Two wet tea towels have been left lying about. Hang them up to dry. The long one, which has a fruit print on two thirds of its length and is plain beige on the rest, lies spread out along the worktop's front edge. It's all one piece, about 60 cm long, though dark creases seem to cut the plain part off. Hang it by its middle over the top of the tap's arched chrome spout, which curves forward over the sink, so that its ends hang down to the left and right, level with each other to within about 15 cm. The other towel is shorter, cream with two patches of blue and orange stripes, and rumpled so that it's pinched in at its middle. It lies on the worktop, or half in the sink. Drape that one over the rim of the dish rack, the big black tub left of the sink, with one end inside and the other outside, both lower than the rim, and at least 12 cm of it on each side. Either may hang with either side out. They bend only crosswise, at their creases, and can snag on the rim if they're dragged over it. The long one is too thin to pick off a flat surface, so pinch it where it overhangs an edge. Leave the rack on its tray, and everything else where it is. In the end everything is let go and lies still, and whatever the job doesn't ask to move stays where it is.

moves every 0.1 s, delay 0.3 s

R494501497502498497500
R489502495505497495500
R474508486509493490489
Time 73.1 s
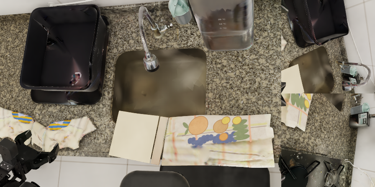C569 R537797280484557581598500519108e518767155 L343766292532558575591503459107e353782197

R462512480513489485489e501443469
R448518472515486483482e511442474
R441522467517483480488
R439521467518483479483
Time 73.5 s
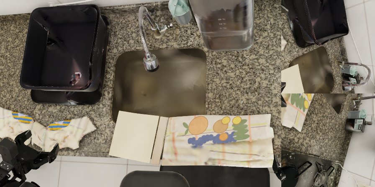C569 R531796279486548587595482525103e515759149 L343766292532558575591503459107e353782197

R441519469518484479488e515492501
R443516471519484479482e521499504
R440515471520482478488
R443514473520483478483
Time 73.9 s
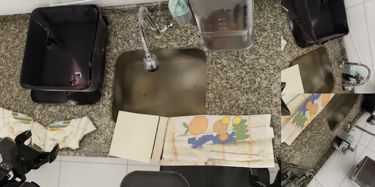C569 R509801269479529593576444534083e516746143 L343766292532558575591503459107e353782197

R445513475521484478488e505512506
R447515479520486480482e510516509
R446518482518485482488
R452524492515488485492
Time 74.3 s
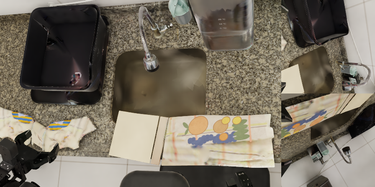C569 R485807259464512593542414528064e519748144 L343766292532558575591503459107e353782197

R458529500513491487500
R463533508510493490500e500539524
R467536512508494492500e504541529
R475527509506494494500
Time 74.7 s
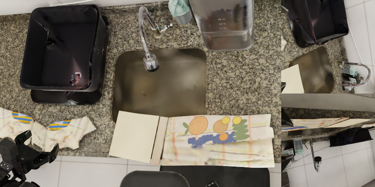C569 R465816253449503586513401511049e519757148 L343766292532558575591503459107e353782197

R483517507504497497500
R492507505
R497502502e506505506
Re508502504
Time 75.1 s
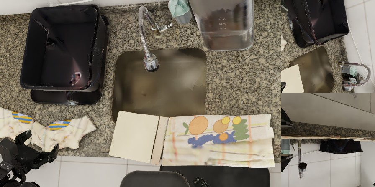C569 R454828257442501582501400502049e518769156 L343766292532558575591503459107e353782197

R499501499
hold
hold
hold
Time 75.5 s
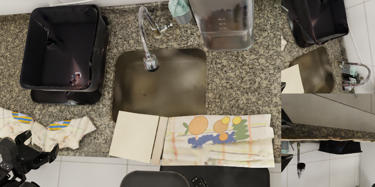C569 R452829258442500582500400500049e519771158 L343766292532558575591503459107e353782197

hold
R497501505500500500494
R493501511500500500494
R486500521501500500484
R481500528501500500486e500521522
R483499526501500501483e505519522
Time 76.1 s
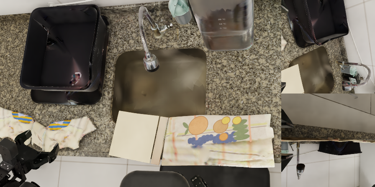C569 R452830259442501582500400501046e519773159 L343766292532558575591503459107e353782197

R485498518501498501489
R492499509500499500471
R497498504500500500475
R498498500500500500486
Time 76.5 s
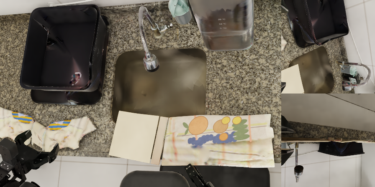C569 R446830268442500582500400500027e519778165 L343766292532558575591503459107e353782197

R499498500
hold
hold
hold
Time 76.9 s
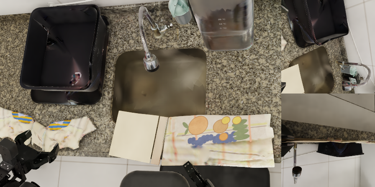C569 R445830270442501581499400501005e518780167 L343766292532558575591503459107e353782197

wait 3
R504498494
R509497488
R512497484
R513497485e519490495
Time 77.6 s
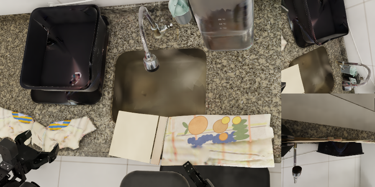C569 R445829270442500581500400500005e519779167 L343766292532558575591503459107e353782197

R509499491e515494499
R503500495
hold
hold
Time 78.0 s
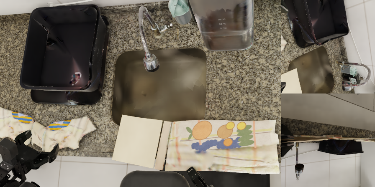C569 R449828265442501582500400500005e523776164 L343766292532558575591503459107e353782197

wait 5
R499502500500500500514
R499504500500500500512
R496505506500500500515
R492504512500501500508
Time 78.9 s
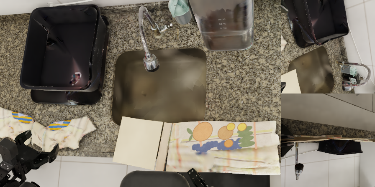C569 R449828264442501581500400500006e524776164 L343766292532558575591503459107e353782197

R489502515
R488501516e498512514
R493501511501500500479e502509512
R497500504501499500479
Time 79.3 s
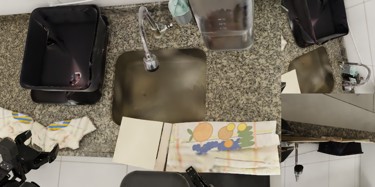C569 R448829266442501582500400501021e523778166 L343766292532558575591503459107e353782197

R499501500500499500488
R500501501500500500495
R500501501500500500495
R500501501500500500495
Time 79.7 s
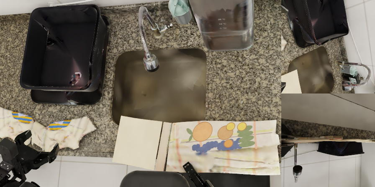C569 R445830269442500582500400500006e522780169 L343766292532558575591503459107e353782197

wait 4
R499494501
R499488503500499500495
R499472506500496500495
R499460508500495500495
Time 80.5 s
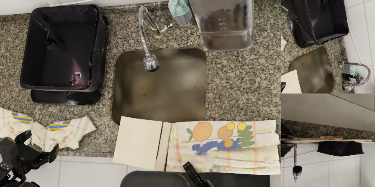C569 R445830270442500581500400500006e523780169 L343766292532558575591503459107e353782197

R500448512501495500495
R499443513501494500495
R499440515501493500495e525496511
R499439515501493500495
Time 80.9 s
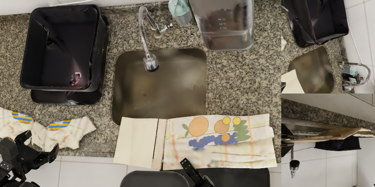C569 R444818273438501578500400501006e528779169 L343766292532558575591503459107e353782197

R496439518502493500495
R493439520502494500495
R488440524503493500495
R485440526503492501495
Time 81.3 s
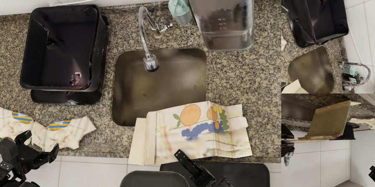C569 R443795278431502572500400503006e536778173 L343766292532558575591503459107e353782197

R481440531503493501495
R478440532503493501495
R478445528503493501495
R481452525503494501495
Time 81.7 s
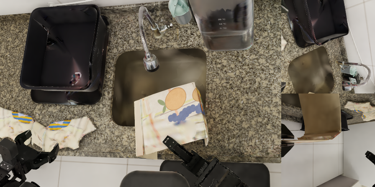C569 R438774287423502564499400503006e535785187 L343766292532558575591503459107e353782197

R487468518502496501495
R492479512502497500495
R497491505e502499517
R499495502e504499508
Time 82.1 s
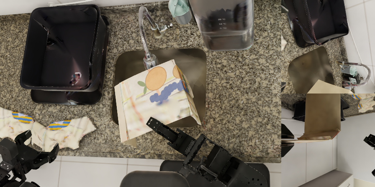C569 R431755298418501557500400501006e528794209 L343766292532558575591503459107e353782197

hold
hold
hold
hold
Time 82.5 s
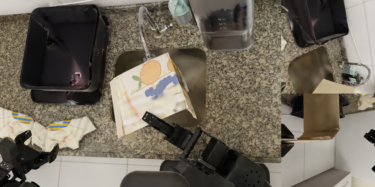C569 R429751300417501555500400500006e527794216 L343766292532558575591503459107e353782197

hold
hold
hold
hold
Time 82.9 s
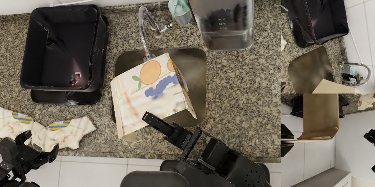C569 R429751300417501555500400500006e527794216 L343766292532558575591503459107e353782197

hold
hold
hold
hold
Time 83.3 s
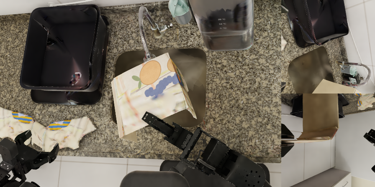C569 R429751300417501555500400500006e527794216 L343766292532558575591503459107e353782197

hold
hold
hold
hold
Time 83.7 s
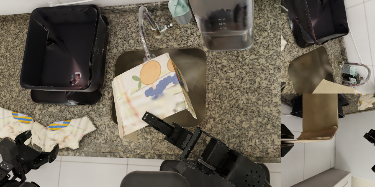C569 R429751300417500555500400500006e527794216 L343766292532558575591503459107e353782197

hold
hold
hold
hold
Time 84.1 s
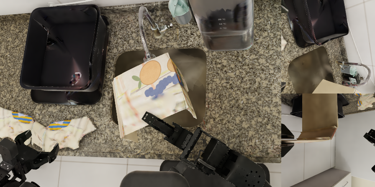C569 R429751300417500555500400500006e527794216 L343766292532558575591503459107e353782197

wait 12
R499500508499501500495
R497500515
R494500533497503499495
R492500547495504499495
R490497556495505499495e488493551
R489497559496506499495e492488554
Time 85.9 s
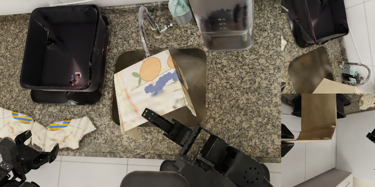C569 R429751305417502556499400502006e526794220 L343766292532558575591503459107e353782197

R488498560496505498495
R488498560495505498495
R489497560495505498495
R489496560495505499495e492473549
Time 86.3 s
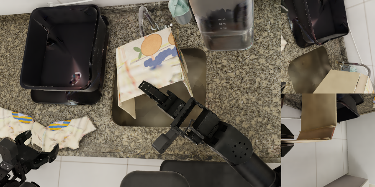C569 R426752327422507562498400509006e521791238 L343766292532558575591503459107e353782197

R490498557495505499495e497469547
R491500553497505497495
R492505539498503498495
R493507526498502499495e500481520
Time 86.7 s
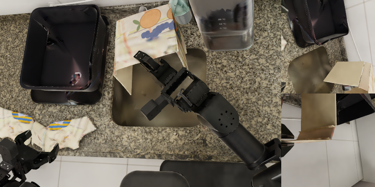C569 R423751351427513567498402518006e515784255 L343766292532558575591503459107e353782197

R496512515e508485514
R498512510
R499509505
R499504502
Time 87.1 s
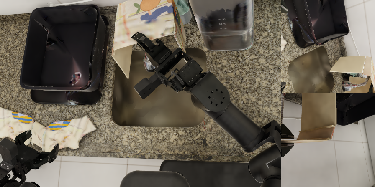C569 R421753365430517570498402521006e514776266 L343766292532558575591503459107e353782197

hold
hold
hold
R500500499500500500517
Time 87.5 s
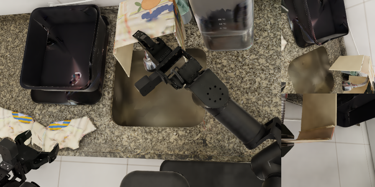C569 R421756367431517570497402521006e515774268 L343766292532558575591503459107e353782197

R500500499500500500517
R503500494500500500534
R507501490500500500524e518497499
R513512483500500500517e526502492
R515521477500500499506
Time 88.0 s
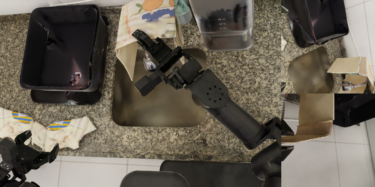C569 R421756367430517570497402521022e516774267 L343766292532558575591503459107e353782197

R516528467
R519528462
R529521457
R538513454
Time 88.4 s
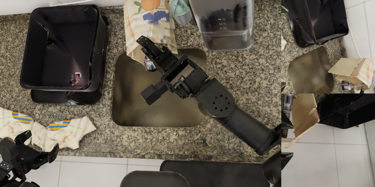C569 R425760359430517570497402520043e524776262 L343766292532558575591503459107e353782197

R546506460
R548504465
R537502477
R524503486
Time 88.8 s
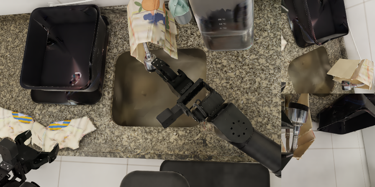C569 R437766342430517570497402521043e537781248 L343766292532558575591503459107e353782197

R511502494
R505501498
hold
hold
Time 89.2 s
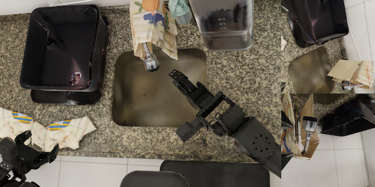C569 R449766333430517570497402521043e549779237 L343766292532558575591503459107e353782197

hold
hold
hold
hold
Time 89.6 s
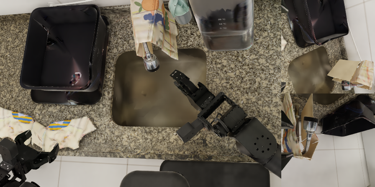C569 R449766333430517570497402521043e549779237 L343766292532558575591503459107e353782197

hold
hold
hold
hold
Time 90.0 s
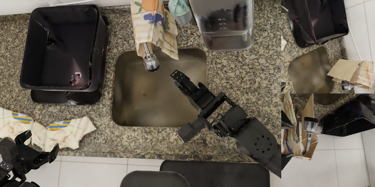C569 R449766333430517570497402521043e549779236 L343766292532558575591503459107e353782197

hold
hold
hold
hold
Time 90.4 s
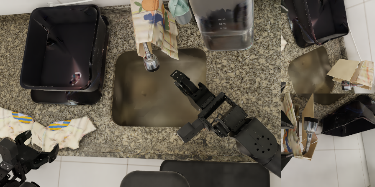C569 R449766333430517570497402521043e549779236 L343766292532558575591503459107e353782197

hold
L495505501499496500500
L491510502498493499500
L481522504496485498500
L472532506494477497500
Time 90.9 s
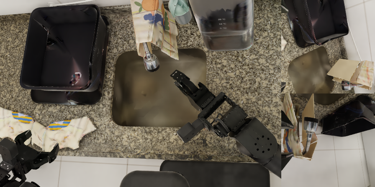C569 R449766333430517570497402521043e549779236 L343766292531558576592503460107e353782197

L466541508492472495500
L461547509494470495500
L480529507495481495500
L485530510494481493500e529525563
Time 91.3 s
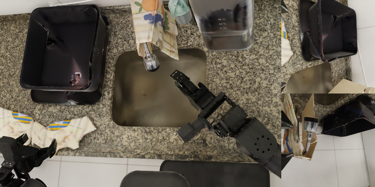C569 R449766333430517570497402521043e549779236 L332776294511562577599500486107e355784199

L470538513491471494500e535522578
L460555517489462493500e547519594
L455563520488457492495e551509604
L458565523489457491494e547495607
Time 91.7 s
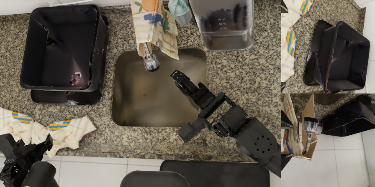C569 R449766333430517570497402521043e549779236 L319787295490567574599496517107e365791213

L466553525493465491495
L465539514495470494500
L469536512496473494500e512465566
L480525510498481495500e505472545
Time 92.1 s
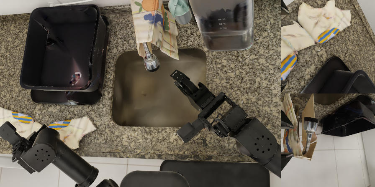C569 R449766333430517570497402521043e549779236 L301810300459579546574498567103e381793245

L490516508500489496500
L496508503500495499500
L500503502
hold
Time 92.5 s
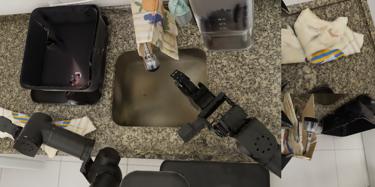C569 R449766333430517570497402521043e549779236 L289822304451583526548501588102e386783267

hold
hold
hold
L500507499
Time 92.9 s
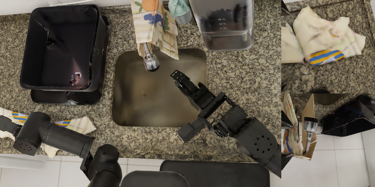C569 R449766333430517570497402521043e549779236 L289824304451584525546500589102e386781268

L500513498
L499522495
L499528494499501500500
L500525493
L501519495
L501509498500500499474
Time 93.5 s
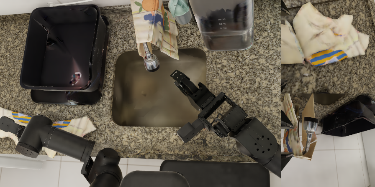C569 R449766333430517570497402521043e549779236 L289830305451583526546500589102e386784265

L501503499500500499474
L500500500500500500480
L500500500500500500495
L500500500500500500495
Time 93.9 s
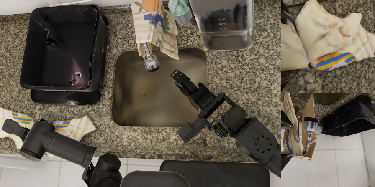C569 R449766333430517570497402521043e549779236 L289835303451584525546500589090e386786261

L500500500500500500495
L500493501500501501474
L500485501501502501490
L499466503502504504490
L498450503503505506490
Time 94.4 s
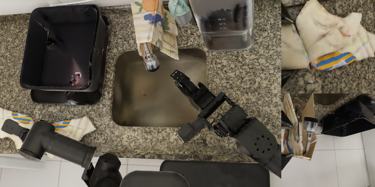C569 R449766333430517570497402521043e549779236 L289835303451584525546500589082e385786261

L498438505504506507490
L497434505504507508490
L499433508504507508490
L501434511505507507490
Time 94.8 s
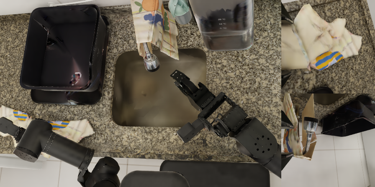C569 R449766333430517570497402521043e549779236 L289821304450581531551499586082e383787259

L501436512506510506490
L501438512505512506490
L502442513505516506490e495486517
L504445518507520506490e500485521
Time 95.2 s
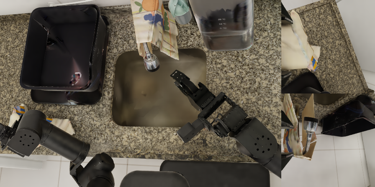C569 R449766333430517570497402521043e549779236 L289794306446573541560499580082e379784263

L507448519509524504490
L507449521509529504490
L507451522510531504490
L513449529513536502490e539334593
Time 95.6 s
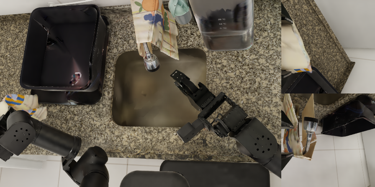C569 R449766333430517570497402521043e549779236 L291771312454565561579498561082e376777270

L520446538514542502490e515299567
L530444550516549502490e490278530
L548449571516554501490e485308506
L563451589517557501490e483343487
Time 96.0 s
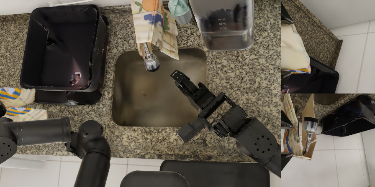C569 R449766333430517570497402521043e549779236 L291756316471560575593501536082e382754287

L570456595516551501490e491392482
L563464584514538501490e499442486
L536482548507519499490
L517498522501508499490
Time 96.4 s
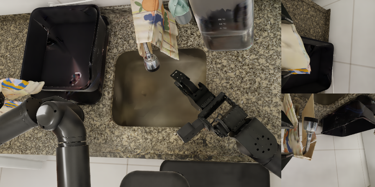C569 R449766333430517570497402521043e549779236 L301747331509555583599499490081e380711295

L507499510501504500490
L503500504e498492497
Le498492497
L500497500
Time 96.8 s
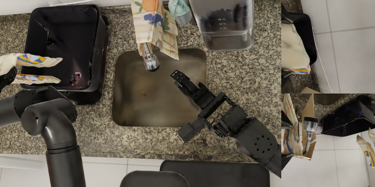C569 R449766333430517570497402521043e549779236 L316741348532547582593500463081e380698292

hold
hold
hold
hold
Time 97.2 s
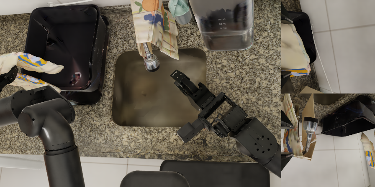C569 R449766333430517570497402521043e549779236 L316741349533547582593501462081e379697291

hold
hold
L501507500498500500490
L501513500497500501490
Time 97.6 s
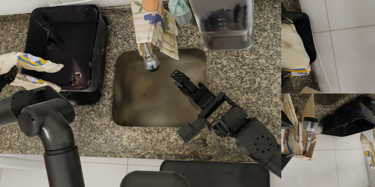C569 R449766333430517570497402521043e549779236 L316741349533547582593501462081e379697291

L502529499494500502490
L503541498491500503490e500509503
L503551497488500504490e500512504
L503551498489500503490
L503553498490500503490
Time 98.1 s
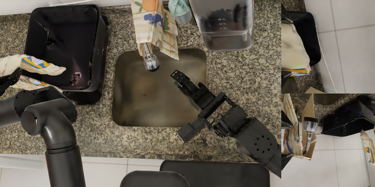C569 R449766333430517570497402521043e549779236 L316748349532553579593501462081e379700292

L504552499491500503490
L503548500493500502490
L503546501495501501490e493516501
L502544501e488514499
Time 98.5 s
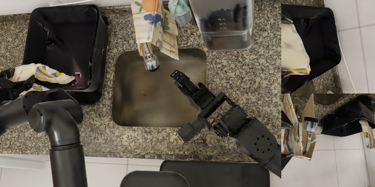C569 R449766333430517570497402521043e549779236 L317768347528565571593500463081e379707294

L502540502
L503540502
L501537502
L500528501
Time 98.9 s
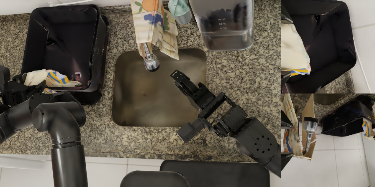C569 R449766333430517570497402521043e549779236 L317786348526569567593501463081e377715295

L500522499499500500474
L501516497498499500473
L501515495498499500473e497501499
L501514494e497500499
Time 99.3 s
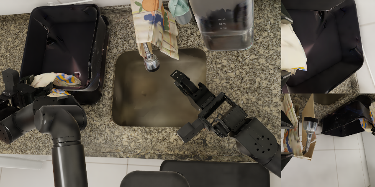C569 R449766333430517570497402521043e549779236 L317796349527568568592501462083e375721295

L501513493497498499490
L501513493497498499490
L501513493497498499490
L501513493497499499490
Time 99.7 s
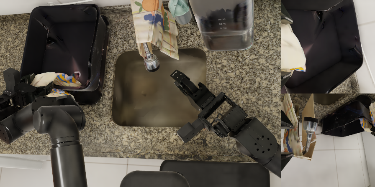C569 R449766333430517570497402521043e549779236 L317796350527568568592503461083e374721295

L501513493497499499490
L501508493497499498514
L501502493497499498500
L500501494497499499514
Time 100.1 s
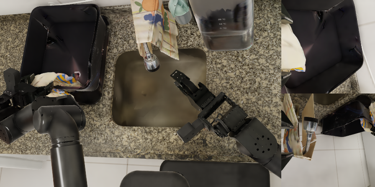C569 R449766333430517570497402521043e549779236 L317796350527568569592503461083e374721295

L499496500500499500507
L495481487500500500507e497481498
L491464472500500500505e494469495
L484453466
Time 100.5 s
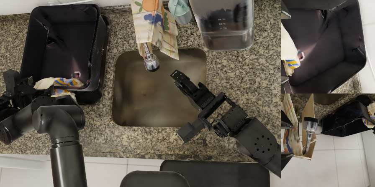C569 R449766333430517570497402521043e549779236 L317797348527569567593500462097e374719294

L485454466
L488466475
L492478484
L497491493e496487495
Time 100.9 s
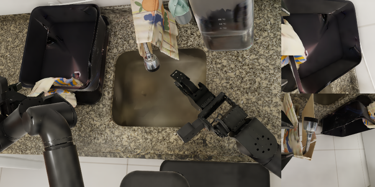C569 R449766333430517570497402521043e549779236 L314784338528570566592499462102e372710293

L498496497e496491496
L499498500
hold
hold
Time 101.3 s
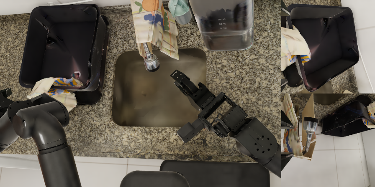C569 R449766333430517570497402521043e549779236 L311776332527570566593500462102e370704291

hold
hold
hold
hold
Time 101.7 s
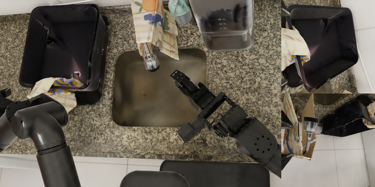C569 R449766333430517570497402521043e549779236 L311776332527569567593500462102e370703291

hold
hold
hold
hold
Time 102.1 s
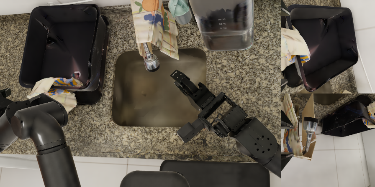C569 R449766333430517570497402521043e549779236 L311776332527569567593500462102e370703291

hold
hold
hold
hold
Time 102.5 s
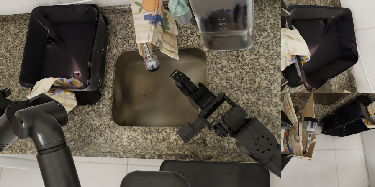C569 R449766333430517570497402521043e549779236 L311776332527569567593500462102e370703291

done
